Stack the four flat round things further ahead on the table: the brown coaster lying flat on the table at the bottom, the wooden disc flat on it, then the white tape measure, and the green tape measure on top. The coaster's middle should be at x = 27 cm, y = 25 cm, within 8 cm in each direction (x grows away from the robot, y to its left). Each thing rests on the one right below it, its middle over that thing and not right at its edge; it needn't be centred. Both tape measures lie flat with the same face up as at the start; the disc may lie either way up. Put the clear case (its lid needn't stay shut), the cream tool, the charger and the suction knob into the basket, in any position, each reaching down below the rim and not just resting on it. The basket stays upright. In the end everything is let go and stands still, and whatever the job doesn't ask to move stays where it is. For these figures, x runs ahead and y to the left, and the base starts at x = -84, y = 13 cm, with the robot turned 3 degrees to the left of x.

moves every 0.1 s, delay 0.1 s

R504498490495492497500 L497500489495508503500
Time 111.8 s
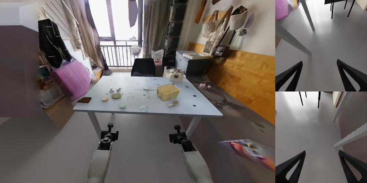C533 R581690365505564577599488503090e580656215 L438684366488560579599515503089e448656215 E500533

R508499480490484493500 L490502477489516507500
R519496471487478488500e582484491 L481500468485523512500e415483487
R527496466485475486500e598474494 L472501461482525515500e399472489
R524496461482470485500e609462499 L474501456479530516500e386460494
R523495455479465484500e620449505 L478501450476535516500e376446499
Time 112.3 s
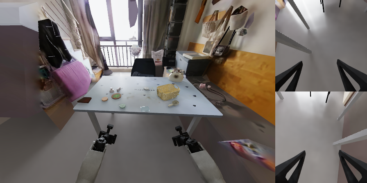C533 R584688358494573568594481529090e599652213 L437683359502570571594522476089e429652212 E500533

R527494449476461482500e629434512 L475500444474538518500e367431506
R532493443474458479500e636419519 L469500438471542521500e360416513
R536491437471454477500e639405526 L466500431468546523500e357401520
R540490431468450475500e639392534 L464500424465550525500e358388528
R546488425466446473500e635381539 L459499418462554527500e362378535
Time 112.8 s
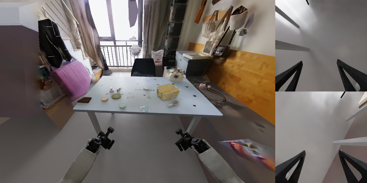C533 R585687349485583554579477557090e623641216 L437684349513581558581525447089e405641213 E500533

R552488418463443470500e629374543 L453496412460557529500e369371541
R558488411461440468500e620371545 L447496406457560532500e378369544
R565487406459438466500e609371544 L441496399455563534500e390370544
R570487407460441466500e596379540 L435496400456559534500e404379540
R574486410462445466500e582389535 L430495403458556534500e418389535
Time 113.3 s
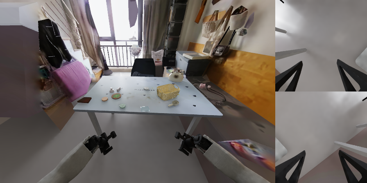C533 R584685339480592533547480586090e643624224 L440683338519591536550522417089e385625220 E500533

R574487422467456470500e567404527 L428495415463545530500e432404527
R570488435473466474500e553420519 L430494429470534526500e446420519
R562489450479476479500e540437513 L437492447477524522500e460437512
R549490467486485484500e527455508 L448492465485515516500e473455507
R532491486493493491500e515474504 L466491486493506509500e485473503
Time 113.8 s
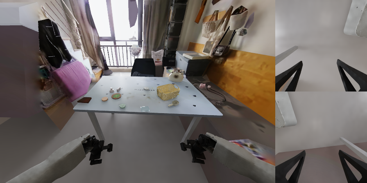C533 R597684321495600504511497599090e657607231 L429684318506600503513502401089e371607227 E500533

R513494501499499497500 L485494501500500503500
R501500504 L496497503
R499503499 L497500501
R500503499 L497500500
R500502500 L497500500
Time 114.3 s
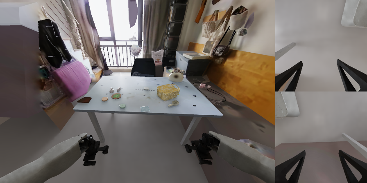C533 R603681319500600500507500600090e661600232 L423682317501600500509500400089e367601228 E500533

L498500500
hold
hold
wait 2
E501619
E501619
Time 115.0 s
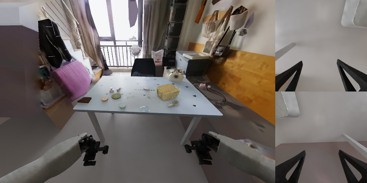C533 R602681319500600500507500600090e660600232 L423682317501600500509500400089e367601228 E500538

E501575
E501516
hold
R500493500e500493500 L500493500e500493500
R500486500e500486500 L500486500e500486500
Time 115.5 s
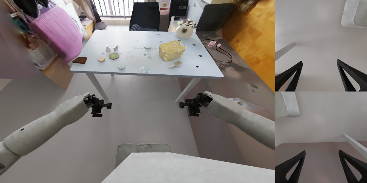C558 R606677313500600500508500600090e664595225 L427677311501600500509499400089e371595222 E500558

R502482501e499481499 L498481501e501481500
R504478503e498477498 L497479503e503478500
R502477501e497474498 L499478500e504475499
R502476500e497473498 L499476500e504474499
R502477501e496474498 L499478501e504475499
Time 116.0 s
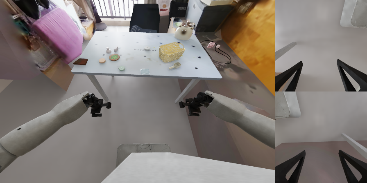C557 R605673315500600500508500600090e663592227 L426673314501600500508500400089e368592226 E500558

R502476500e496472497 L499477500e505474499
R501476500e497473497 L500476500e504474499
R501477499e497474498 L501477499e504475500
R502478500e497475498 L500478501e504476500
R501476500e497473498 L500477500e504475499
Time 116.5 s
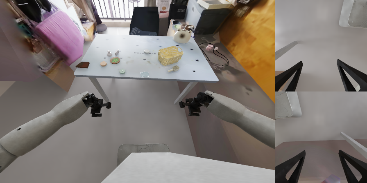C558 R603673315500600500507500600090e662593228 L424673313501600500510500400089e368593224 E500558

R500476499e497473498 L500476501e504474500
R502478501e497475498 L499477501e504475499
R502476500e496473497 L499476501e504474499
R501475499e497473497 L500477499e504474499
R500477499e498474498 L501477499e503475500
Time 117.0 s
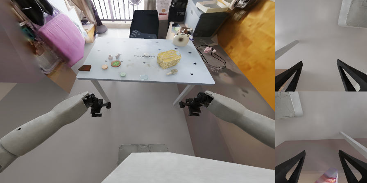C558 R608671317500600501508499600090e666591229 L428672315501600500510500400089e372591226 E500558

R502478500e497475498 L500478500e504476500
R501476500e497474498 L499477501e504475499
R501475501e498473498 L500476501e503475500
R502478500e497475498 L499477501e504476499
R501476499e497473497 L499476501e504474499
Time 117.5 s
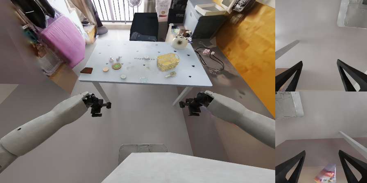C557 R602674318500600501507499600090e662594231 L423674315501600500510500400089e367594226 E500558

R501476499e498473498 L500477499e503474499
R501478500e497475498 L500478501e504476499
R502476500e496473497 L499476500e504474499
R501476500e497473498 L500476500e504474499
R501477499e498474498 L501477499e503475500
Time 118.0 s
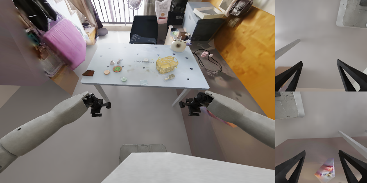C557 R605673315500600501509499600090e662593227 L425674316501600500508500400089e367593228 E500558

R501478499e497475498 L500478501e504476500
R502476500e497474498 L500476501e504475500
R501476500e498473498 L500476500e503475500
R502478500e497475498 L499478501e504476499
R501476500e497473497 L499477500e504474499
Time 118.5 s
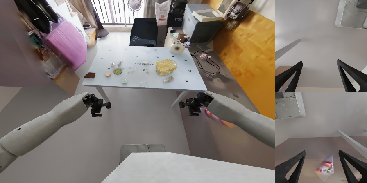C557 R607674318500600500507500600090e666593231 L428674315501600500510500400089e371593226 E500558

R501475500e497473498 L500476500e503474500
R500477499e498475498 L501477500e503475500
R501479500e498476498 L500477501e503477500
R501477499e497474498 L499476501e503475499
R502476501e497474498 L499477501e504475499
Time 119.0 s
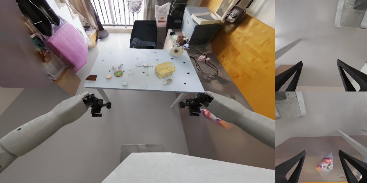C558 R604675315500600500508500600090e662594228 L425675314501600500509500400089e368594225 E500558

R502475501e496472497 L499477500e505474499
R501476499e497473498 L500476500e504474499
R500477499e497474498 L501477499e504475500
R502478500e497475498 L500478501e504476500
R502476500e497473498 L500477501e504475500
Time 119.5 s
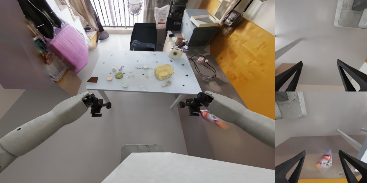C558 R602675316500600500507500600090e661595229 L423675313501600500510500400089e367595224 E500557

R501475500e497473498 L500476500e504474500
R501478500e497475498 L499478501e504476499
R501477500e496473497 L499476501e504474499
R501476499e497473497 L500476499e504474499
R500477499e498474498 L501477499e503475500
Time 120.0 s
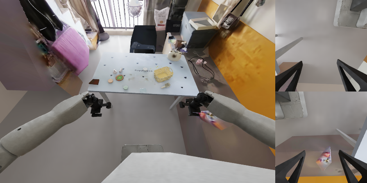C558 R604674315500600500508500600090e662594228 L424674314501600500510500400089e368594225 E500557

R502478500e497475498 L500478500e504476500
R502476500e497473498 L499477500e504475499
R501475501e498473498 L500477500e503475500
R501477500e497475498 L500478501e504476500
R501476500e497474497 L499476501e504474499
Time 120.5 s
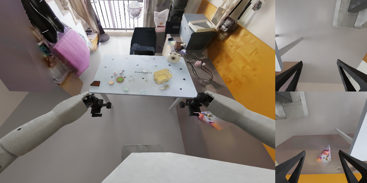C558 R604671314500600500508500600090e663591227 L425672313501600500509500400089e368591224 E500557

R501476500e497473498 L500476500e503474499
R502478500e497474497 L499478501e504476499
R502476499e497473497 L499477500e504474499
R501475500e497473497 L500476500e504474499
R501478500e496474498 L499477501e504475499
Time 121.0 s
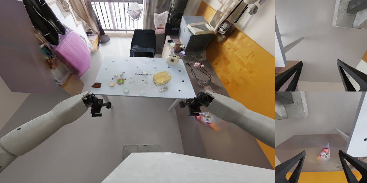C558 R604672314500600501507499600090e663592227 L425672312501600500510500400089e368592223 E500557

R501483499e496479497 L499482501e505480499
R501489499e497486497 L500489500e504487499
R500496499e497493498 L500496500e504493499
R500499498e497495498 Le504496499
Re497496498 Le504496499
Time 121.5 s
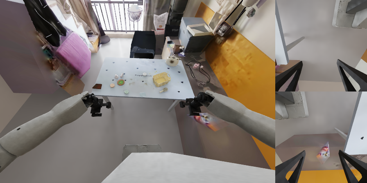C558 R605673313500600501508499600090e664593226 L426673313501600500509500400089e368593224 E500557

R501498500e497496498 Le504496499
hold
R500498500
R500498500
R500498501
R500498501
R500498501e497495498
Re497496498
Re497496498
Re497496498
B505499500
B510498500
B515496500
B518495500
B519495500
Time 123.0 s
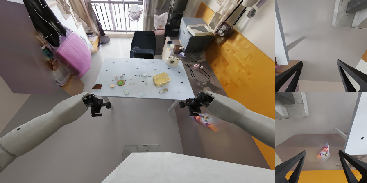C558 R605673315500600500508500600090e664593227 L426673314501600500509500400089e369593225 E500557

B519494500
B519495500
B520494500
B520494500
B520494500
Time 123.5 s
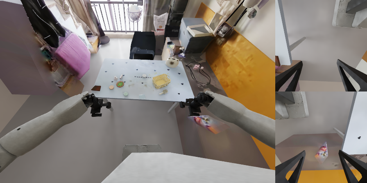C558 R603675317500600500506500600090e662595230 L423675313501600500510500401089e367595224 E500557

B520495500
B519495500
B519495500
B519495500
B519494500
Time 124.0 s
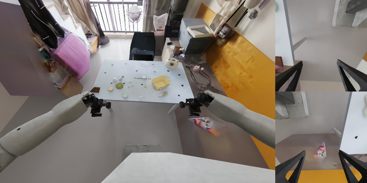C557 R607669316500600500508500600090e665588228 L428669315501600500509500400089e370588227 E500557

B520494500
B520494500
B520494500
B520495500
B519495500
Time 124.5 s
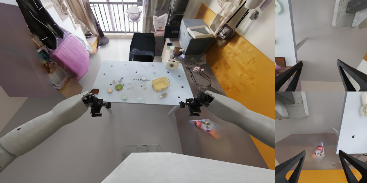C558 R606674316500600500508500600090e665594228 L427675314501600500509500400089e370594225 E500557

B519495500
B519495500
B519494500
B519494500
B520494500
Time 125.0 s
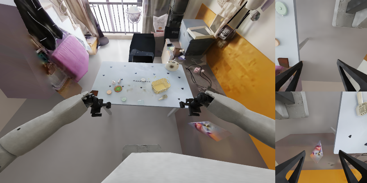C557 R605674316500600500507500600090e664594229 L426674314501600500510500400089e369594225 E500557

B520494500
B520495500
B520495500
B519495500
B519495500
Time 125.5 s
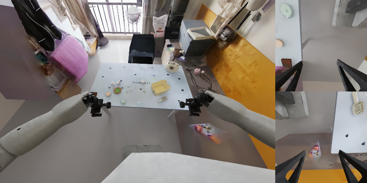C557 R602673315500600500508500600090e661593228 L423673314501600500509500400089e366593225 E500557

B519494500
B519494500
B519494500
B520494500
B520495500
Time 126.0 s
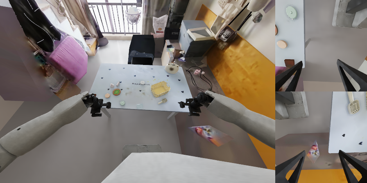C557 R605672312500600500508500600090e663591224 L426672311501600500509500400089e368592223 E500557

B520495500
B520495500
B519495500
B519494500
B519494500
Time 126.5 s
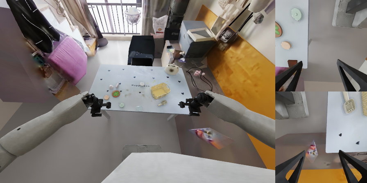C558 R600674317500600500508500600090e659594230 L421674316501600500509500400089e364594228 E500557

B519494500
B520494500
B520495500
B520495500
B519495500
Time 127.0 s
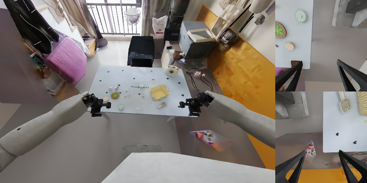C558 R602675314500600500508500600090e661595227 L423676313501600500509500400089e366595224 E500557

B519494500
B519494500
B519494500
B520495500
B520495500
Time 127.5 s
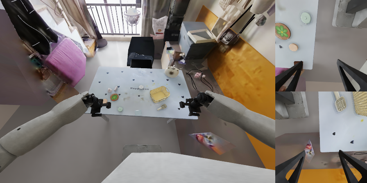C557 R604674316500600500509500600090e662594228 L425674317501600500508500400089e367594228 E500557

B520495500
B519494500
B519494500
B519494500
B519495500
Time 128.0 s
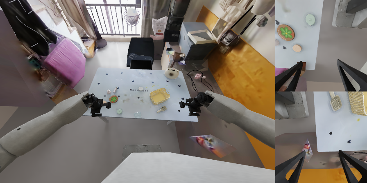C557 R600672313500600500508500600090e658592226 L421672313501600500509500400089e363592224 E500557

B520495500
B520495500
B520494500
B520494500
B519494500
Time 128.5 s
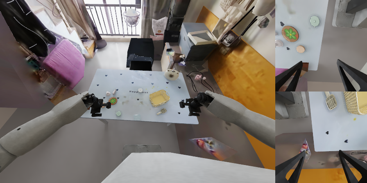C558 R600675313500600500508500600090e658594226 L421675313501600500509500400089e363595224 E500557

B519495500
B519495500
B519495500
B519495500
B520494500
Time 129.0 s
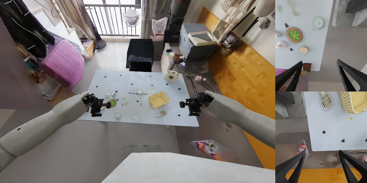C558 R601677319500600500507500600090e660596232 L422677317501600500509500400089e365596228 E500557

B520494500
B520494500
B520494500
B519495500
B519495500
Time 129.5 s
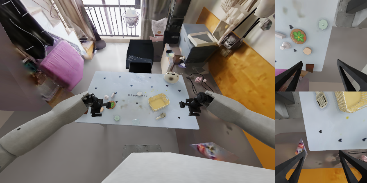C558 R604674316500600500508500600090e663594229 L424674314501600500509500400089e368594225 E500557

B519495500
B519495500
B519494500
B520494500
B520494500
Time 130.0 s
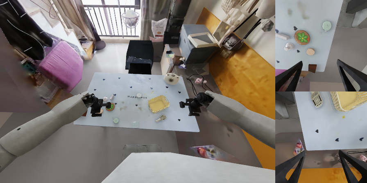C557 R604674317500600500508500600090e663594230 L425674316501600500509500400089e368594228 E500557

B520494500
B520495500
B519495500
B519495500
B519495500
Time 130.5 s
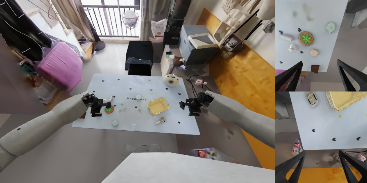C558 R604674312500600500508500600090e662593224 L425674311501600500509500400089e367593222 E500557

B519494500
B520494500
B520494500
B520494500
B519495500
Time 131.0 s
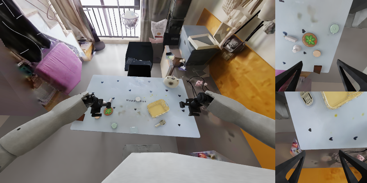C558 R604674312500600500507500600090e663594225 L425674310501600500509500400089e368594221 E500557

B519495500
B519495500
B519495500
B520494500
B520494500
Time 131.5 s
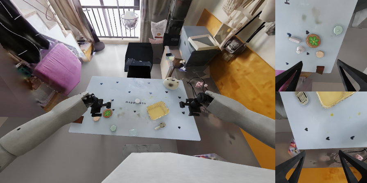C558 R604675316500600500508500600090e663595228 L425675315501600500509500400089e368595226 E500557

B520494500
B520494500
B519495500
B519495500
B519495500
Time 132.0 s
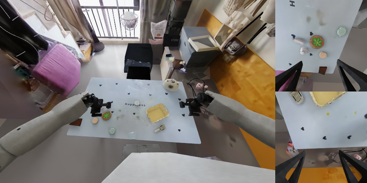C558 R606675315500600500507500600090e665595228 L427676313501600500509500400089e370595224 E500557

B519495500
B519494500
B520494500
B520494500
B520494500
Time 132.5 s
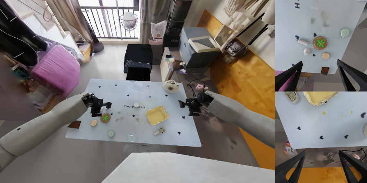C558 R603679312500600500507500600090e662599225 L423679310501600500510500400089e367599220 E500557

B520495500
B519495500
B519495500
B514496500
B510497500
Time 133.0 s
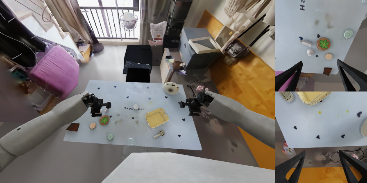C558 R602674310500600500508500600090e661593222 L423674308501600500509500400089e366593219 E500557

B505498500
hold
hold
hold
L495509497
L489519494
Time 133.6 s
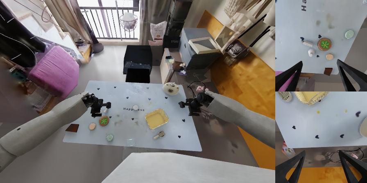C558 R604676314500600500507500600090e663595228 L424676312501600501510501400089e368596222 E500557

L480535487
L476547481498499500500
L472554478498498501500
L472556478
L476552479
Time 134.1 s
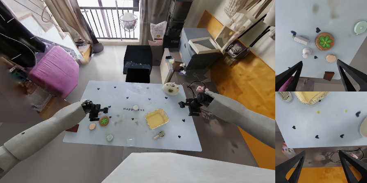C558 R604676314500600500507500600090e663595228 L413695307500600502511502401089e369598217 E500557

L479548481
L488534488
L496523494
L502509499
L502502501
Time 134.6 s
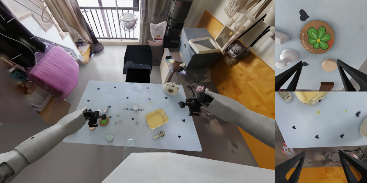C558 R604676314500600500507500600090e663595228 L406715300500600499512499401089e372603214 E500557

L500498501
L500497501
L500497501
L500498501
L500498501
L500498501
L499498501
L500498501
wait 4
L500508501
L501518503
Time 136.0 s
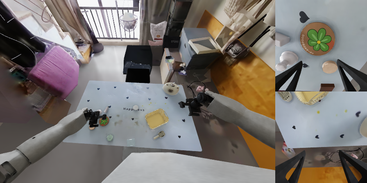C558 R604676314500600500507500600090e663595228 L406715301500600500511500401089e373605214 E500557

L504522502
L509520500
L512511500
L514503502
L513499503
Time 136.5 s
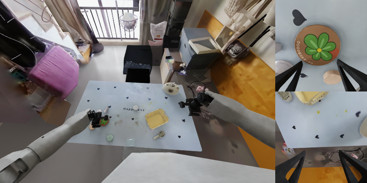C558 R604676314500600500507500600090e663595228 L409723302500600500511500401089e377610216 E500557

L514499502
L515499501
L515500500
L509500499499499499460
L505499499499499499460
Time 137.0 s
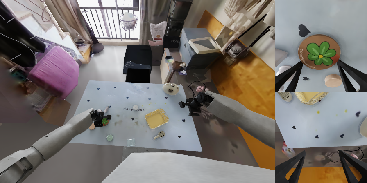C558 R604676314500600500507500600090e663595228 L413723303500600501511501401089e379612216 E500557

L504499499499500499460
L503500499499500499460
L503500499499500499460
L503499499
L501499499
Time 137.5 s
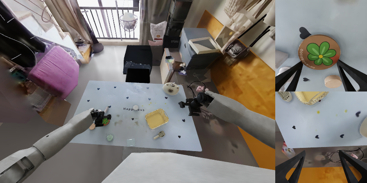C558 R604676314500600500507500600090e663595228 L414723303500600500512500401088e379613217 E500557

hold
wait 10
L501486500
L501474501
L505467507
L501465514
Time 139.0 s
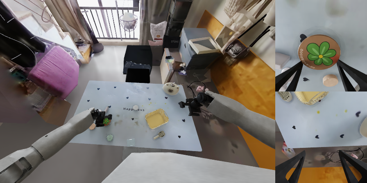C558 R604676314500600500507500600090e663595228 L418717302503600498510497401088e379612219 E500557

L513473531
L526479546
L538488559503500501490
L546495560
L548499560
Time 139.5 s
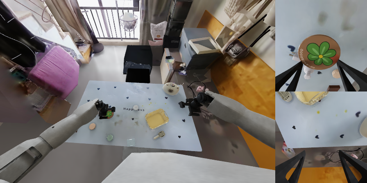C558 R604676314500600500507500600090e663595228 L429711321500600498510498401088e386616231 E500557

L545500561
L543500562
L542500559
L528498540
L529499539
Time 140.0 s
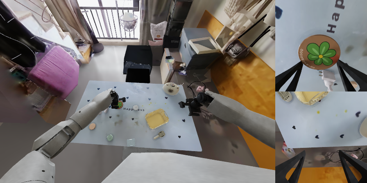C558 R604676314500600500507500600090e663595228 L449713346500600499511499401088e406626252 E500557

L529502543
L519505531
L521507524
L516516520
L503521512
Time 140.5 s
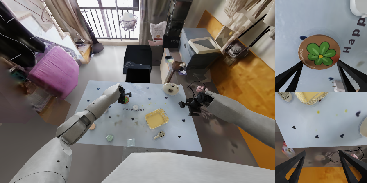C558 R604676315500600500507500600090e663595228 L459718360501600499511499401088e420628263 E500557

L500515504
L499506501501499500514
L498500501
L497499500
L496499500
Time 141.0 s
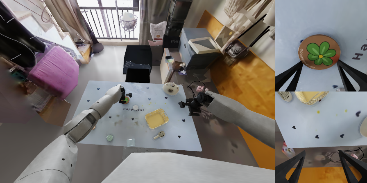C558 R604676315500600500507500600090e663595228 L459723360500600499511499401089e425629265 E500557

L496499500
L496499500
L497498501
L498498500
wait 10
L496490500
L493481500
L485477492500500500493
L478478483500500500493
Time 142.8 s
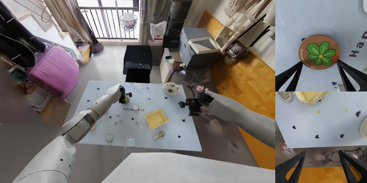C558 R604676314500600500507500600090e663595228 L458717360501600500511500401089e420628262 E500557

L465486466500501500494
L456496454499501501505
L465502464
L463502463
L462496459
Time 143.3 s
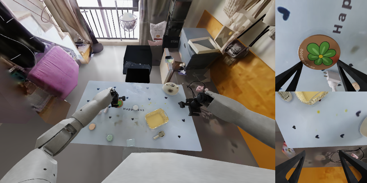C558 R604676315500600500507500600090e663595228 L441715343500600499511499401088e401624247 E500557

L459492451
L445496447
L443501442
L448501443
L452501445499502501500
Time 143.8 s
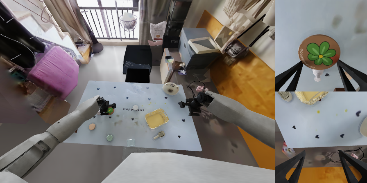C558 R604676314500600500507500600090e663595228 L420711320501600500511500401088e383614228 E500557

L452501446
L451503444
L452505446
L468504463
L474505469
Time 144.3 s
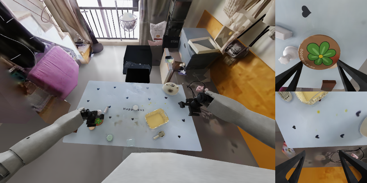C558 R604676315500600500507500600090e663595228 L398713296499600499510499401088e370599212 E500557

L477505472
L483509479
L486515482
L495511493
L505504499
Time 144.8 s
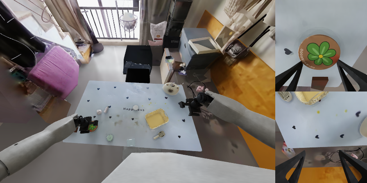C558 R604676315500600500507500600090e663595228 L390717289499600499510499401088e366594208 E500557

L506501500
L504500500
L503500500
L503500499
hold
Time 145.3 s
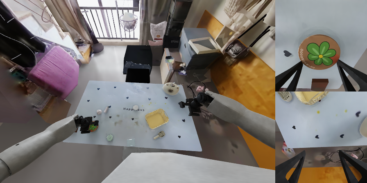C558 R604676314500600500507500600090e663595228 L391718289500600499510499401088e367594208 E500557

hold
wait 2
L503489503500501499490
L505479506
L516480518
L521484530
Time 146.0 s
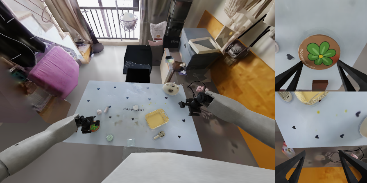C558 R604676314500600500507500600090e663595228 L396714289502600498508497400088e368596210 E500557

L535490546
L549496550
L554498551
L553497552
L549496554
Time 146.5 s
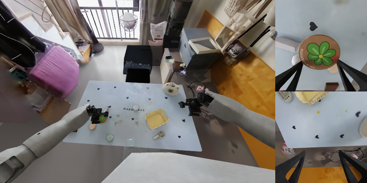C558 R604676314500600500507500600090e663595228 L415712311501600499508498400088e378610222 E500557

L548495555
L549496554
L550497553
L550499553
L550500552
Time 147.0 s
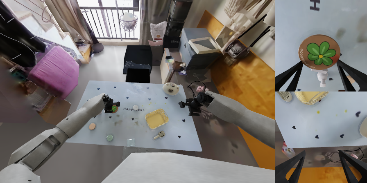C558 R604676314500600500507500600090e663595228 L437713336500600499508499400088e396623242 E500557

L550500552
L549500550
L532498533
L527501527
L524507527
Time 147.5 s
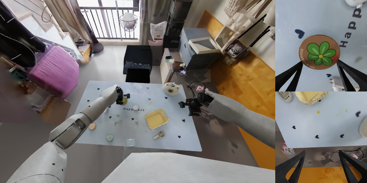C558 R604676314500600500507500600090e663595228 L457714356502600501508501400088e416628260 E500557

L514517520
L514520510
L503515502
L492510499
L491503499499499501514
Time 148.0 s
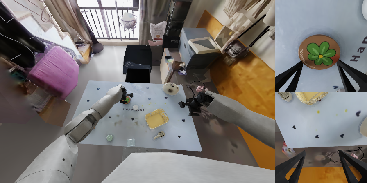C558 R604676314500600500507500600090e663595228 L462722360501600500508500400088e426629265 E500557

L493500500
L494500500
L494499501
L496498501
L498498500
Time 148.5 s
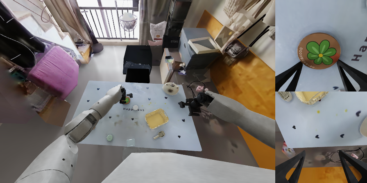C558 R604676315500600500507500600090e663595228 L461723360501600499508499400089e426629265 E500557

L496499500
L494501500
L492502499
L492502499
L491499499
L491497499
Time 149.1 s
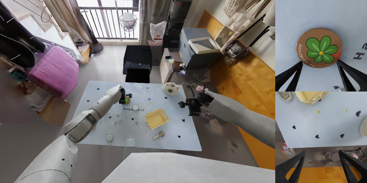C558 R604676315500600500507500600090e663595228 L458724360500600499508499400089e425629265 E500557

L490496499
L491494499
L495496499
L499497499
hold
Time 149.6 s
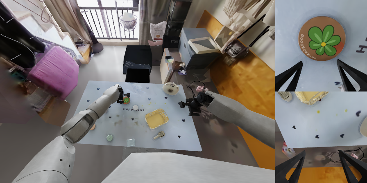C558 R604676315500600500507500600090e663595228 L454722361499600500509500400089e422628264 E500557

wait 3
L498489496
L495478493
L479478481500500500493
L465484469501500500493
L453493454
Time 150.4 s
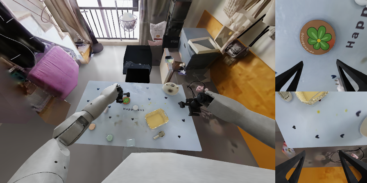C558 R604676314500600500507500600090e663595228 L452713356503600502507502400082e413627258 E500557

L463501463
L464501463
L481498477
L476493469
L460493460
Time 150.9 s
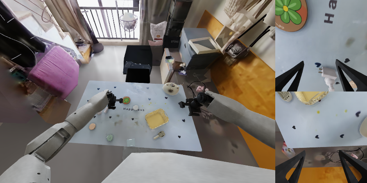C558 R604676315500600500507500600090e663595228 L438713340502600499507499400082e398623244 E500557

L467494467
L459499460498499503500
L460496455
L461492450
L451495448
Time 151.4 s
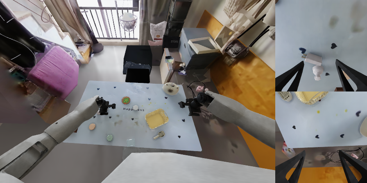C558 R604676314500600500507500600090e663595228 L421709320502600500508500400082e382614228 E500557

L458499458
L470501467
L471506464
L466508457
L458511452
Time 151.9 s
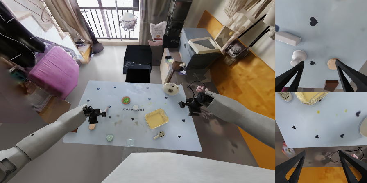C558 R604676314500600500507500600090e663595228 L404710302503600501508501400082e371601215 E500557

L457513454
L475515471
L487516486
L499510497
L504503500
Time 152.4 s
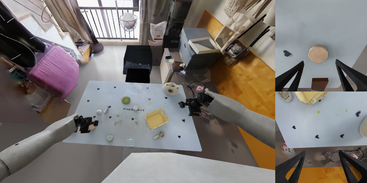C558 R604676314500600500507500600090e663595228 L391717288500600498509498400082e367594208 E500557

L503500500
hold
hold
L502499501
hold
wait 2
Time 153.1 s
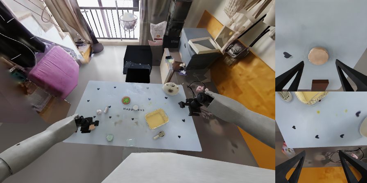C558 R604676314500600500507500600090e663595228 L392718289500600499509499400082e368596208 E500557

hold
L502505502
L503512503
L504513503
L503512500
L500505501500500499460
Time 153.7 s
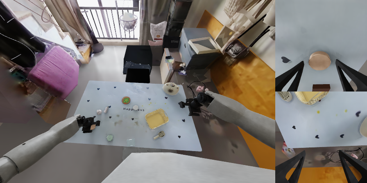C558 R604676314500600500507500600090e663595228 L393723289501600499509499400082e369599209 E500557

L498500502501500500460
L498498501500500500460
L498498500500500500460
L498498501500500500460
L498498500500500500460
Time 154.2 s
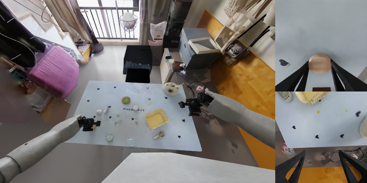C558 R604676314500600500507500600090e663595228 L393723289501600499509499400053e370599209 E500557

L499498500
L499498500
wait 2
L503488503
L506476506
L520475519
L529479532500501501490
L545483546
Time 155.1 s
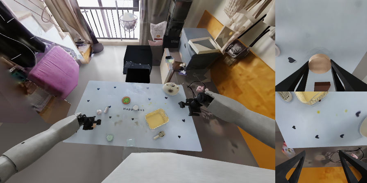C558 R604676315500600500507500600090e663595228 L397716295499600498508498400053e371600212 E500557

L557485551502502498490
L561489551502503498490
L558490553
L556493554501501499490
L556495554501502498490
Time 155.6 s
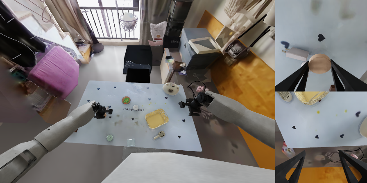C558 R604676314500600500507500600090e663595228 L423712318500600499504499400053e383614228 E500557

L557497554
L557499552501501499490
L556500551501501499490
L538498533
L538497533501502499490
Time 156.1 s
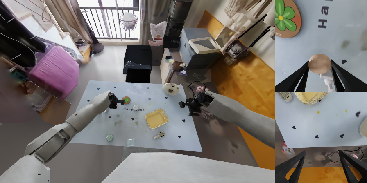C558 R604676314500600500507500600090e663595228 L445713340501600500502500400053e400625246 E500557

L521499521
L529502529
L544500536
L537499531500501499490
L535501524
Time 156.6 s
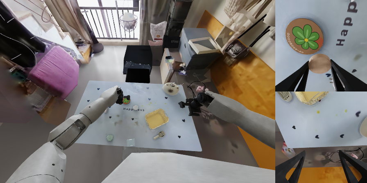C558 R604676315500600500507500600090e663595228 L460715355500600500501500400053e416628259 E500557

L527510521500502499490
L512516512
L507515504
L505508499500500500522
L502503499500500500522
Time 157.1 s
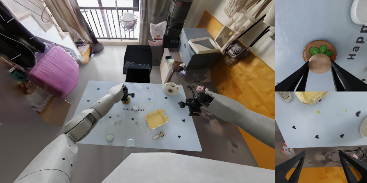C558 R604676314500600500507500600090e663595228 L466720361501600500499500400055e426629266 E500557

L501500498500500500519
hold
hold
hold
hold
hold
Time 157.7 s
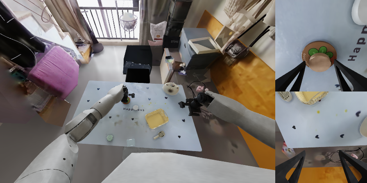C558 R604676314500600500507500600090e663595228 L466720360501600500499500400073e426629266 E500557

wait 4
L503488498
L506478495500501500500
L520479484500509500509
L529487476500515501509
L542495464499519501505
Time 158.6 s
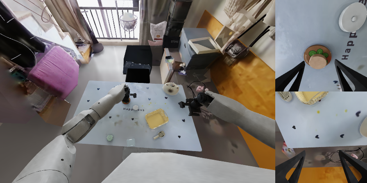C558 R604676314500600500507500600090e663595228 L472714357501600501492501400079e424629264 E500557

L551498458499521500500
L548499461500519499500
L541499469500516499500
L525505482500509499500
L511510493500504500500
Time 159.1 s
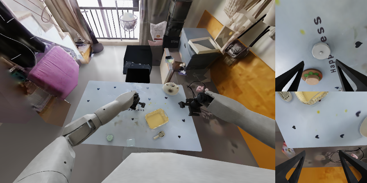C558 R604676314500600500507500600090e663595228 L494714339501600500461500408082e423631261 E500557

L502507499
hold
hold
hold
L501498500
L501498500
L501498500
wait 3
L500506498
L500513496
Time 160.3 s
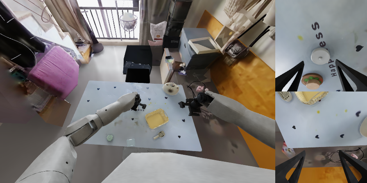C558 R604676314500600500507500600090e663595228 L495717339500600500459500409082e426632261 E500557

L500516496
L500515495
L500507497499499500460
L500501499500499500460
L500499500500499500460
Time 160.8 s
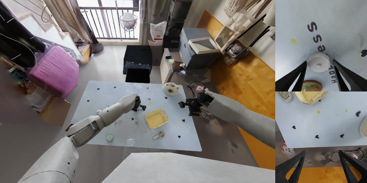C558 R604676314500600500507500600090e663595228 L495723337500600500459500409053e427633260 E500557

L500499500500500500460
L500499500500500500460
L500499500500500500460
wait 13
L498488502
L495478504
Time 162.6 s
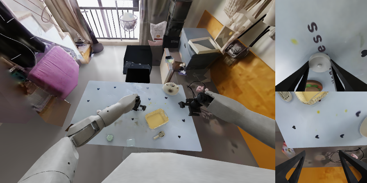C558 R604676314500600500507500600090e663595228 L496722337500600500459500409053e426633260 E500557

L482477513
L467481525
L450484538
L443485543
L446487541
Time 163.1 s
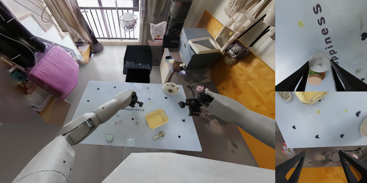C558 R604676314500600500507500600090e663595228 L482715348501600499458500409053e422629263 E500557

L451488538
L465497527
L477506519
L489511509
L497513501
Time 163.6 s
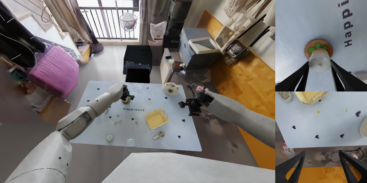C558 R604676314500600500507500600090e663595228 L464715361499600500460500408053e420624268 E500557

L503507499499500499522
L504502498499500499522
L501499499500500500519
hold
hold
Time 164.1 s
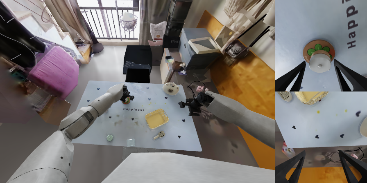C558 R604676314500600500507500600090e663595228 L466717361500600500460500408073e421625268 E500557

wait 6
L499487497
L499475495
L491475482
L484481470
L476492449499500501500
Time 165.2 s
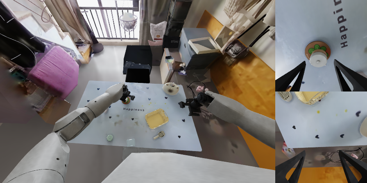C558 R604676314500600500507500600090e663595228 L467708355502600502458502409073e413623263 E500557

L472501437
L471506429498501501500
L472505430
L473502433
L474502434499501500500
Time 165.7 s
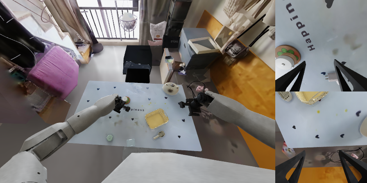C558 R604676314500600500507500600090e663595228 L457709323501600500457501410073e393619242 E500557

L474502432
L473502432
L473502432499501502500
L473502432
L474502432
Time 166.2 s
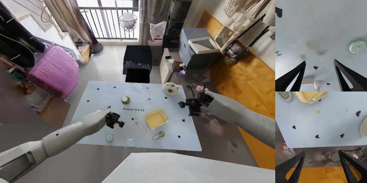C558 R604676314500600500507500600090e663595228 L447710291502600501456501410073e377608223 E500557

L474502431
L477506442499501501500
L480509452
L487513473
L493516488
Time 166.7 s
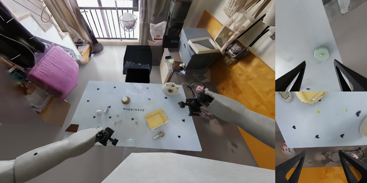C558 R604676314500600500507500600090e663595228 L438715264501600498455499411073e369598211 E500557

L499509499
L501502502
L501498502
L501498503
L500498503
L500499502
Le502501496
hold
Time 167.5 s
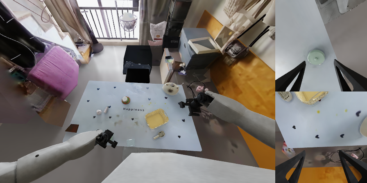C558 R604676314500600500507500600090e663595228 L438717265501600500455500411073e369598210 E500557

L501499498
L500500494
hold
L499498502
L500498501
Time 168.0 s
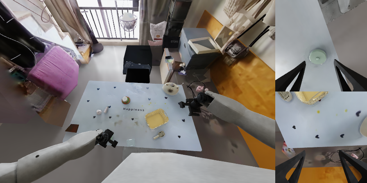C558 R604676314500600500507500600090e663595228 L438718264500600500455500411073e369599209 E500557

L500498501
hold
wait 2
L501506503
L502513505
L502514504
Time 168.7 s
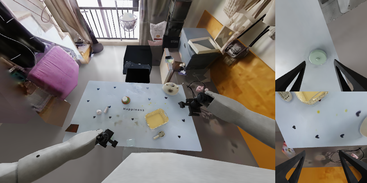C558 R604676314500600500507500600090e663595228 L438719265501600500455500411073e370600209 E500557

L502511503
L500506502500500500460
L500502501500500500460
L500499501500501500460
L500498501501501500460
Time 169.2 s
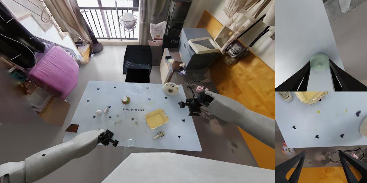C558 R604676314500600500507500600090e663595228 L438723265501600499455499411047e372603209 E500557

L500499501501500500460
L499499501500500500460
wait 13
L501488504
L502477507
L509477525
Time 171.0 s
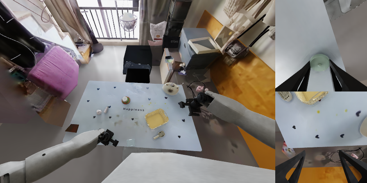C558 R604676314500600500507500600090e663595228 L440721266501600498454499411047e373604211 E500557

L511482544
L517487563
L526488569
L528489570
L527490570
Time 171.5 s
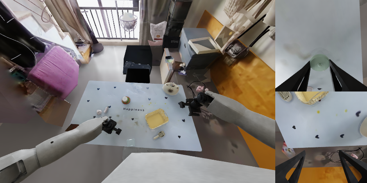C558 R604676314500600500507500600090e663595228 L445715291500600498454498411047e379611222 E500557

L525490571
L525489571
L526489570
L526488570
L526488569
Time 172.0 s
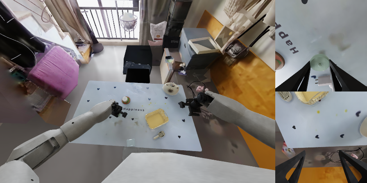C558 R604676314500600500507500600090e663595228 L454712324500600498454498411047e395621242 E500557

L526488569e545512544
L526488568e546508544
L528489565
L523496551
L518503537
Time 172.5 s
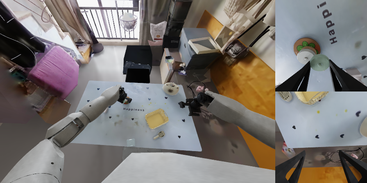C558 R604676314500600500507500600090e663595228 L463709354500600499455500411047e412625261 E500557

L510511517
L504517501
L501511496499500500523
L501504497500500500523
L501499498500500500520
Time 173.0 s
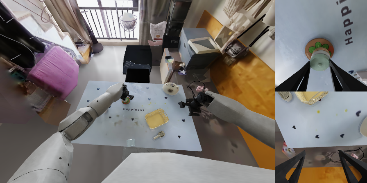C558 R604676314500600500507500600090e663595228 L465714361500600500455500411065e421625267 E500557

L501498499
hold
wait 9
R512502498 L500487498
R525505496 L500476496
R530506494 L502475485500504500522
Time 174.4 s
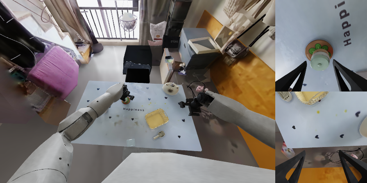C558 R605676315499600501506499600090e664595227 L468711359501600499454500411068e419625266 E500557

R530506493 L499480476501507500522
R516502496 L501492456500512501511
R506500498 L503501441499515501500
L506507431498516501500
L507507431499515501500
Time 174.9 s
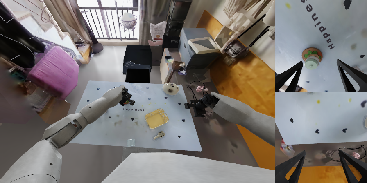C558 R614678313501600500507500600090e666590224 L471704342501600501439502421089e408624257 E500557

L506505435500515501500
L506504436500516500500
L507504437499516500500
L507504436499516500500
L508504436500516500500
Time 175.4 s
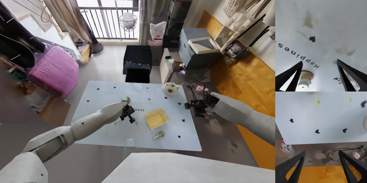C558 R614678313500600500507500600090e666590224 L477707310500600500419500441089e396623243 E500557

L508503436500516500500
L508504435499516500500
L509504436499516500500
L509503437499516500500e492499475
L509503437499515500500e494500475
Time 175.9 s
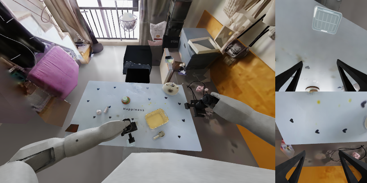C558 R614678313500600500507500600090e666590224 L483710275500600501404500470089e390622231 E500557

L508508444499513500500
L506512455499511500500
L502514478500506500500
L500516493
L499510501
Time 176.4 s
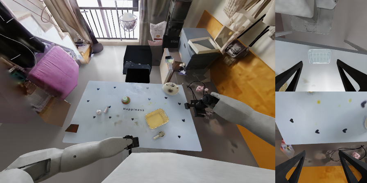C558 R614678313500600500507500600090e666590224 L485717256500600499401500485089e389623224 E500557

L502502501
L503498501
L502498501
L501498501
L501498501
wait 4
L502506502
L504514505500501500500
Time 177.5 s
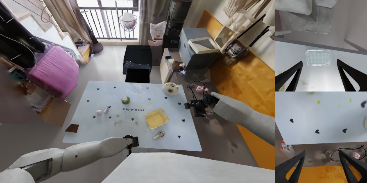C558 R614678313500600500507500600090e666590224 L486718256500600500401500485089e390624224 E500557

L503516504
L500513502
L499506500500501500460
L499501500500501500460
L499500500500500500460
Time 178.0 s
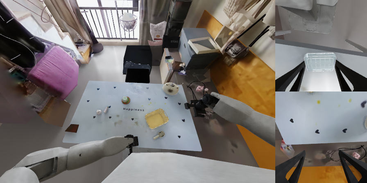C558 R614678313500600500507500600090e666590224 L487723258500600500401500486072e392626224 E500557

L499500500500500500460
L499500500500500500460
L499499500499500500460
hold
hold
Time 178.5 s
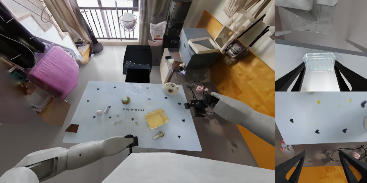C558 R614678313500600500507500600090e666590224 L487723258500600500401500486069e392626224 E500557

hold
hold
L501488501
L502476502
L516463511
L528456523
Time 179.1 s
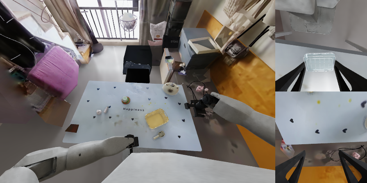C558 R614678313500600500507500600090e666590224 L488719257500600498401500487069e393626226 E500557

L539457534502499500490
L552458536502500498490
L556463535
L555466536501500498490
L555474539
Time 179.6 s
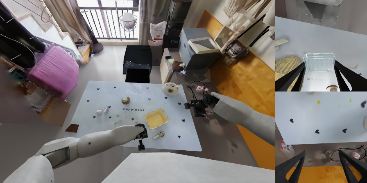C558 R614678313500600500507500600090e666590224 L506701272499600499401499486069e405632238 E500557

L557480540501499499490
L559488539
L560492540e556503541
L559499540501499499490e556498541
L557502543
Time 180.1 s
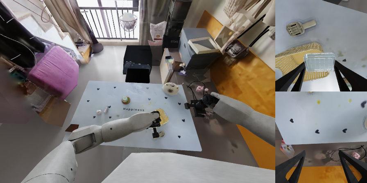C558 R614678313500600500507500600090e666590224 L534697293499600498401499484069e431637254 E500557

L544516531
L532528518
L516537505
L504541500e514501499
L501529498e507500500
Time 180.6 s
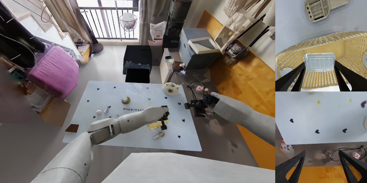C558 R614678313500600500507500600090e666590224 L548711304501600500401501483069e448638262 E500557

L499517500
L503503500500499500514
L505497501500500499513
L504495500500500499512
L502496500
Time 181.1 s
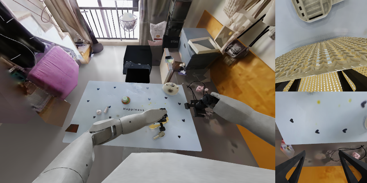C558 R614678313500600500507500600090e666590224 L547717303499600499402499483081e450638261 E500557

L501497499
L501497499
L501497500
L500498500
hold
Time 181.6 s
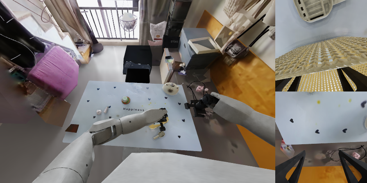C558 R614678313500600500507500600090e666590224 L547717303500600499401500483081e448638261 E500557

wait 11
L499486500
L497473501
L482461504499491499462
L465457511498481499462
L447465514497474500477
L439475512496472500500
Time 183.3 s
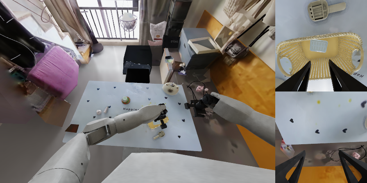C558 R614678313500600500507500600090e666590224 L539697307504600498408503461041e439636260 E500557

L442490505495471500500e452490487
L447499503495470499500e456491485
L447503507497470497500
L444504510498469496500
L437509507498469497500
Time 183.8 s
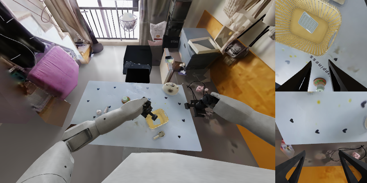C558 R614678313500600500507500600090e666590224 L513694313512599496442504419043e419634251 E500557

L435513504499470497500
L435514503499470496500
L438513503499469496500
L440513503499469496500
L443513502499470496500
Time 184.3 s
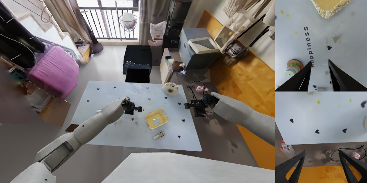C558 R614678313500600500507500600090e666590224 L482697320521598507495508400043e404632232 E500557

L443513501499470496500
L443514501499469496500
L443514501499469495500
L444515501499469495500
L447515501499469494500
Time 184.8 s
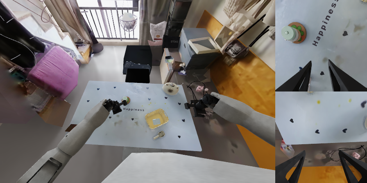C558 R614678313500600500507500600090e666590224 L451700326521595522550509414043e403635214 E500557

L453515501499469493500e530518469
L454515501499469493500e536520475
L455515503499469494500
L462517503499472494500
L467518504500475494500
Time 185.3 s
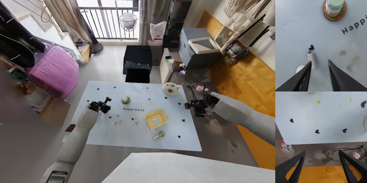C558 R614678313500600500507500600090e666590224 L423705330515593534588503453043e414642204 E500557

L484521501500486495500
L499522499499496497500
L505514499
L501503501e507502502
L502497503e507501501
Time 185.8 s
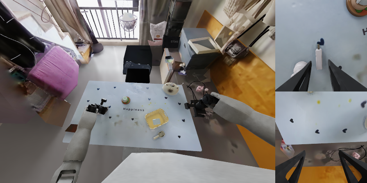C558 R614678313500600500507500600090e666590224 L418714329514593534594499465043e423646204 E500557

L503497503
L503498501
L502499500
L501498501
L501498500
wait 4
L499510500500499501500
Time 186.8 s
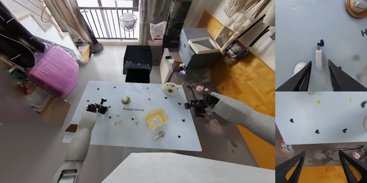C558 R614678313500600500507500600090e666590224 L418713330514593535594499465043e425646205 E500557

L498520501500498501500
L499522501
L501518500
L499508501500499500460
L498500501500499500460
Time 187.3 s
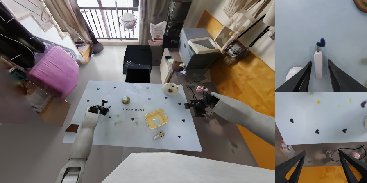C558 R614678313500600500507500600090e666590224 L418722330514593535594499467028e428647206 E500557

L499498501500500500472
L499498501500500501483
L498498501500500501483e504500500
L498498501500500500483
hold
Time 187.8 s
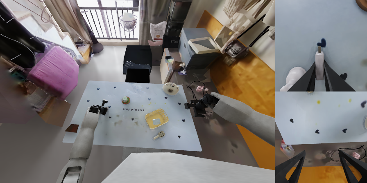C558 R614678313500600500507500600090e666590224 L418721330512593535594500467018e428648206 E500557

hold
hold
hold
L503487499
L505476499
L521470496501507500490
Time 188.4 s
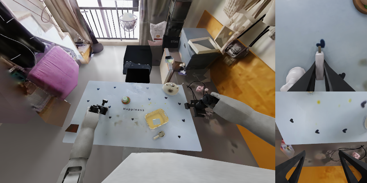C558 R614678313500600500507500600090e666590224 L420717331514593535594499467018e428647206 E500557

L535473492501514501490
L548480485500519501490
L556485482499520501490
L558485484500521501490e494496495
L557483487501521501490e496497500
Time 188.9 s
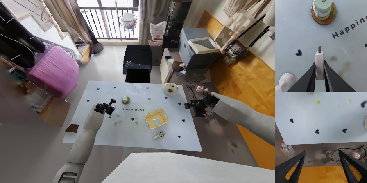C558 R614678313500600500507500600090e666590224 L446707325524593529579499439018e422645203 E500557

L558483488501520500490
L561483487500521500490
L557480490501521501490
L554479494502520501490e500499518
L556479493502520500490e506501520
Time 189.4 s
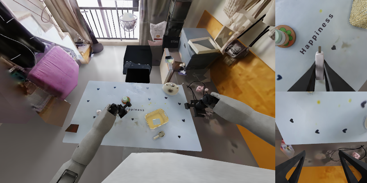C558 R614678313500600500507500600090e666590224 L477701317533593518551498414018e421645207 E500557

L559481492502520500490
L564481491501521499490
L563481492501520499490
L561484495502520500490e524505529
L563486495502521500490e531506529
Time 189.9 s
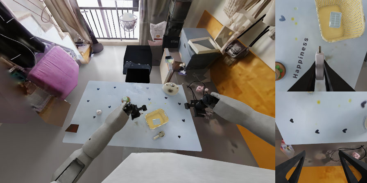C558 R614678313500600500507500600090e666590224 L508694311536593505517499401018e426646220 E500557

L568492492501520499490
L568496489500520498490
L564500492501520499490
L563504493501521500490
L554513495501519500490
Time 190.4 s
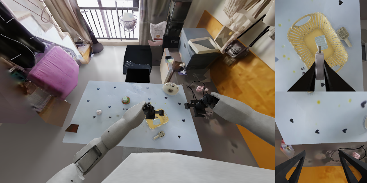C558 R614678313500600500507500600090e666590224 L540696305536593492479499402018e441648233 E500557

L545521496501516499490
L527531498500508499490
L513538499
L503531496
L501521495
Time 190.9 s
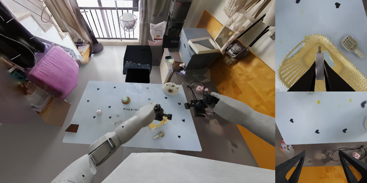C558 R614678313500600500507500600090e666590224 L552710305535593488466500406018e453648239 E500557

L501508497500500500514
L503500498500500500512
L503497499500500500510
L503498499
L502498500
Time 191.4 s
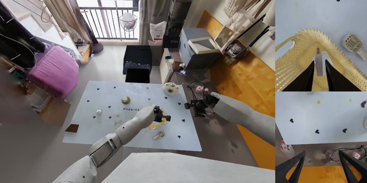C558 R614678313500600500507500600090e666590224 L552713303535593487466500406028e454649238 E500557

L502498500
hold
hold
hold
hold
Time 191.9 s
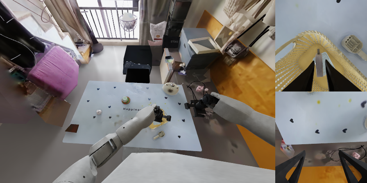C558 R614678313500600500507500600090e666590224 L553712303535593487466500406028e453649238 E500557

hold
L497486500
L495474500
L477466504501501501522
L458466510502500502522
L438473512502500504512
L430479514502499505500
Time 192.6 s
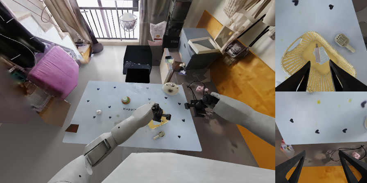C558 R614678313500600500507500600090e666590224 L542697304534593488464501407049e443646239 E500557

L427490512502500506500
L427498511502501507500
L427503509501501506500e447479498
L427504510501500505500e448477496
L424505512502500505500
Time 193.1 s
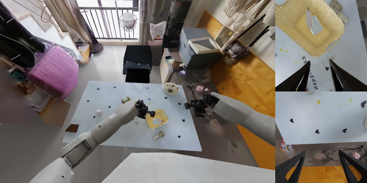C558 R614678313500600500507500600090e666590224 L513696308527596489463499407050e421640238 E500557

L424506513503500506500
L427506510502500506500
L428507506501500505500
L428507506501500505500
L427507506501500506500
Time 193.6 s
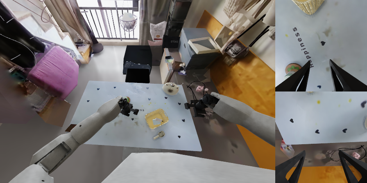C558 R614678313500600500507500600090e666590224 L475698315518598493462501408050e400629234 E500557

L426507509501500506500
L427506509501500505500
L427506508501500505500
L427506507501500505500
L427506507501500506500
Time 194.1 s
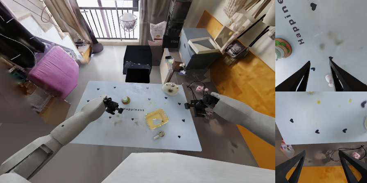C558 R614678313500600500507500600090e666590224 L442701320510599496460501408050e387619230 E500557

L427505507502500506500
L427505508502500505500
L427504508501500505500
L437508506501500505500
L449510505501500504500
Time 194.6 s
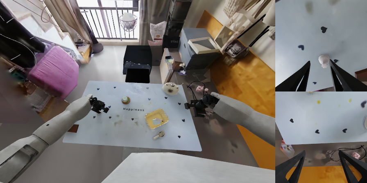C558 R614678313500600500507500600090e666590224 L408705324502600499460500409050e380612228 E500557

L471513503
L487515502
L499509502
L503504500
hold
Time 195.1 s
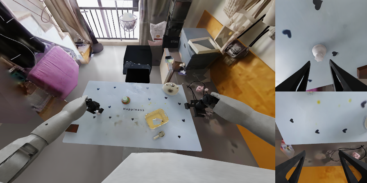C558 R614678313500600500507500600090e666590224 L400711325500600499460499408050e380612228 E500557

L499498500
L499498500
L499498500
L499498500
hold
L498507500
L497516501
L497517501
L503515500
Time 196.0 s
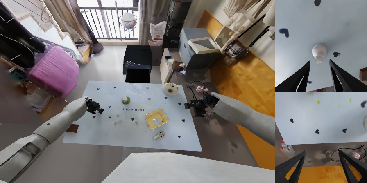C558 R614678313500600500507500600090e666590224 L398714325500600499460500408050e381613228 E500557

L504507501500500500460
L503501502500500500460
L501498501500500500465
L500498501500500500479
L500498500500500500479
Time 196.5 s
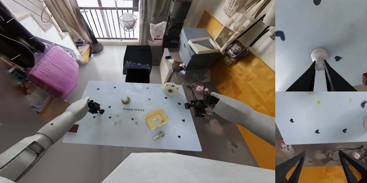C558 R614678313500600500507500600090e666590224 L399718325500600499460499408021e382614229 E500557

L500498500500500500479
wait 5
L503486500
L506474499
L525471495500504500490
L537473493501507501490
L556480490501510500490
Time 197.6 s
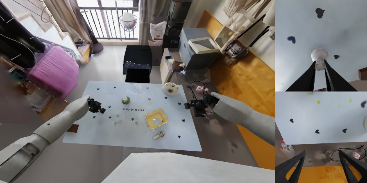C558 R614678313500600500507500600090e666590224 L407707325500600500456500410021e381613228 E500557

L568486487500511499490
L573490484499511499490
L574487488500511499490
L573485490501511499490
L572483493501511499490
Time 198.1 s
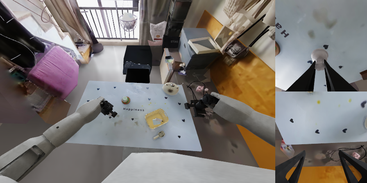C558 R614678313500600500507500600090e666590224 L441702317499600499439499421021e386617230 E500557

L572483492501511499490
L573484492501510498490
L574484491500510498490
L573484491500511499490
L574482492501511499490
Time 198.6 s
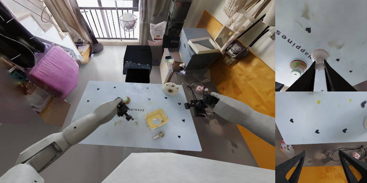C558 R614678313500600500507500600090e666590224 L474696312499600498425498433021e399627238 E500557

L575482492501511498490
L575483491501510498490
L574484491501509498490e540510530
L574487491501510498490e542506533
L571488494501511499490
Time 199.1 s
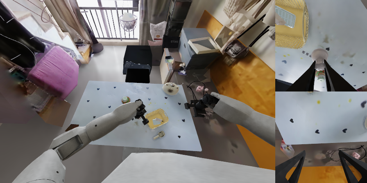C558 R614678313500600500507500600090e666590224 L510691305500600499414499449021e417634248 E500557

L558494498501509499490
L549499496501507499490
L530514495500505500490e520497516
L515526498e510495513
L503537502
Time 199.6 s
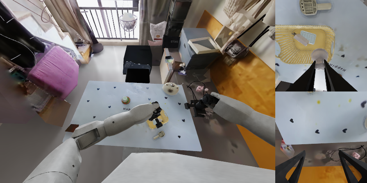C558 R614678313500600500507500600090e666590224 L531696302501600499409500460021e432637257 E500557

L500540507
L501533500
L503522494
L503509494499501499518
L503502498500501499518e500497503
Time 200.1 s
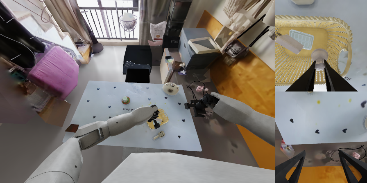C558 R614678313500600500507500600090e666590224 L529709305499600500410499457022e434637256 E500557

L501499499500500500516
L500498501
L500498501
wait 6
R489501493501501503495 L500485500
R477504486502502506495 L499472500
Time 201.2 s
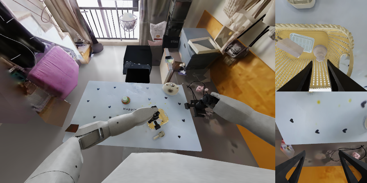C558 R613678314499600502508498600087e666591223 L530709303499600499409499458038e432637257 E500557

R460510471501504511500 L487459502500497499500
R449515462501506514500 L473456505501492500500
R442517456501506515500 L448469506501485501500e452480497
R438518454502506516500 L433483505500479501500e443477489
R433518452502506518500 L421489505500476502500e438476481
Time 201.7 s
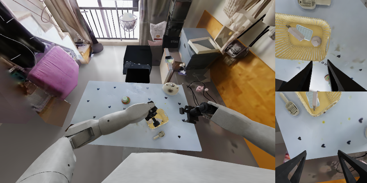C558 R592683300478597509517495598084e665594214 L518691305501600500418501443038e420631256 E500557

R431518451502507519500e485525462 L416490506500475502500e437474474
R428518449502508520500e480529457 L416491503499475501500e439473470
R424518448502508521500e475533453 L415491500499475501500e441470466
R428517450502508520500e473532454 L412490501500474501500e443467464
R433516453501507518500e472529456 L410490501500473501500e445464463
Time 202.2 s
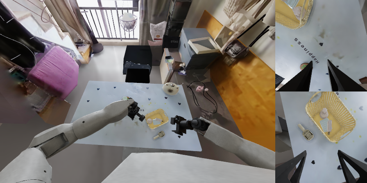C558 R565691283455587518529495596084e659604201 L484686308501600500445501416038e396621246 E500557

R456517467500504512500e478521470 L409490500499472502500e448463462
R479517483499502505500 L408490500499472502500e452461462
R497508500 L409490500499473502500e457460462
R504502507 L411491499499474502500e461460464
R501498504 L419493497498476502500e468462468
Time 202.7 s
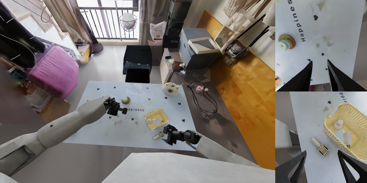C558 R552697273446582519533500594084e652612190 L448680311502600501486502401038e377606231 E500557

R501499502 L427495496498479502500
R500498501 L449498495498486502500
R500498501 L467500495499491501500
L488501495499496500500
L497502493
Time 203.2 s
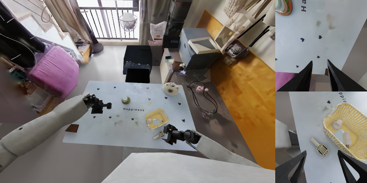C558 R552697274446582519533500594084e652612191 L425678311501600501510501400038e368595223 E500557

L499500498
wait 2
L499500498
hold
R500509501
R500519501
R499535502
R497544502500499501500
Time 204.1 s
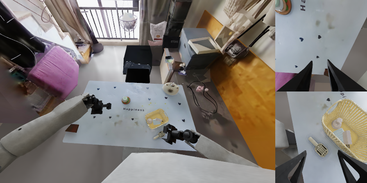C558 R553704274446582520533499595084e649615191 L425678311501600500510500400038e368595222 E500557

R497543503
R498535504
R499523503
R499514502
R499506501500500501460
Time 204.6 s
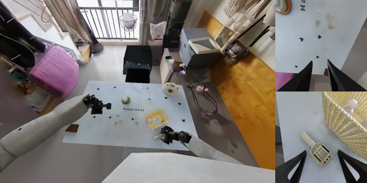C558 R553721275446582519532499595084e643622192 L425678311501600500510500400038e368595222 E500557

R498501500500500501460
R499499500500500500460
R499499499500500500460
R499499500500500500460
hold
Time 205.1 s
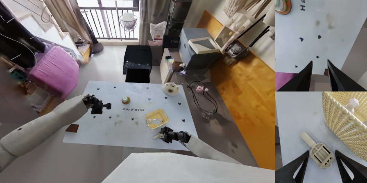C558 R553721275446582520532499595070e643622192 L425678311501600500510500400038e368595222 E500557

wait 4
R500487500
R499475500
R499456502
R502444504499501500490
R501442511499503499490
R498444516499503498490
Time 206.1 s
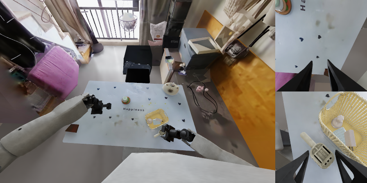C558 R553702279448583521535499594070e646619193 L425678311501600500510500400038e368595222 E500557

R493460531498509496490
R490473546497515495490
R486487558498517495490
R484495561498516496490
R488510548498512497490
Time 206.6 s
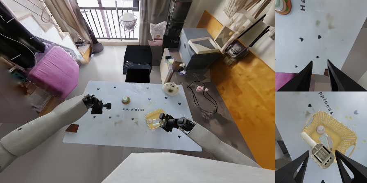C558 R550691296460588525553500585070e640626199 L425678311501600500510500400038e368595222 E500557

R491519534499510498490
R495530515499505499490
R497537504
R499528501
R501518501
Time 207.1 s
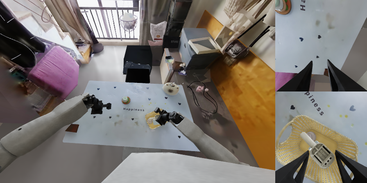C558 R547707307466590527562500578070e627637205 L425678311501600500510500400038e368595222 E500557

R500505503501500500514
R499499502501500500513
R500498501500500500512
R501498501
R500498501
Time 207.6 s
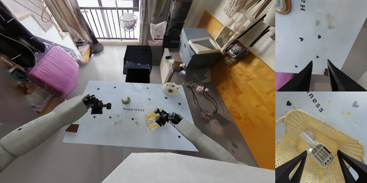C558 R547708308466590528562500578082e626637206 L425678311501600500510500400038e368595222 E500557

R500498500
R500498500
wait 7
R501488500
R501478499
R506473497
R512476495
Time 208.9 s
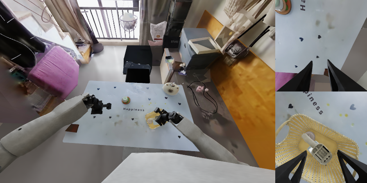C558 R546703308466590528562499578082e628636205 L425678311501600500510500400038e368595222 E500557

R526482488500500500508
R535485483499500500508
R547487477499500499505
R553487474
R550489474e543454481
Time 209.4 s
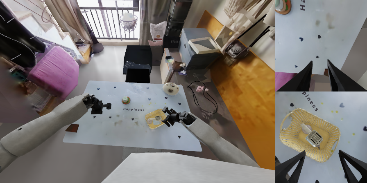C558 R565691304465589530563498577090e641625199 L425678311501600500510500400038e368595222 E500557

R545492474e539454485
R533493481
R524495487
R507499491
R500500494
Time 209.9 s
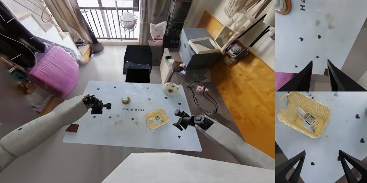C558 R580689297466590529562498578090e654611193 L425678311501600500510500400038e368595222 E500557

R499500497
R499499498
R499498499
R499499499
hold
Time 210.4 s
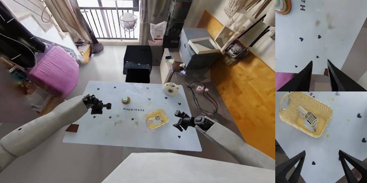C558 R579689296466590528562499578090e654610193 L425678311501600500510500400038e368595222 E500557

hold
hold
hold
hold
hold
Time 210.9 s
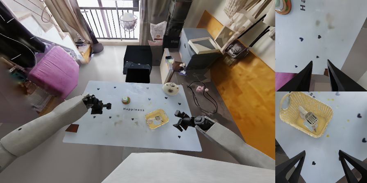C558 R579689296466590528562499578090e654610193 L425678311501600500510500400038e368595222 E500557

hold
hold
hold
hold
hold
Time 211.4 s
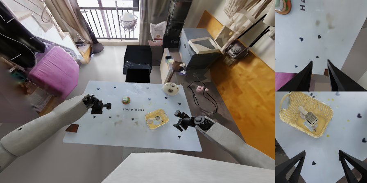C558 R579689296466590528562499578090e654610193 L425678311501600500510500400038e368595222 E500557

done
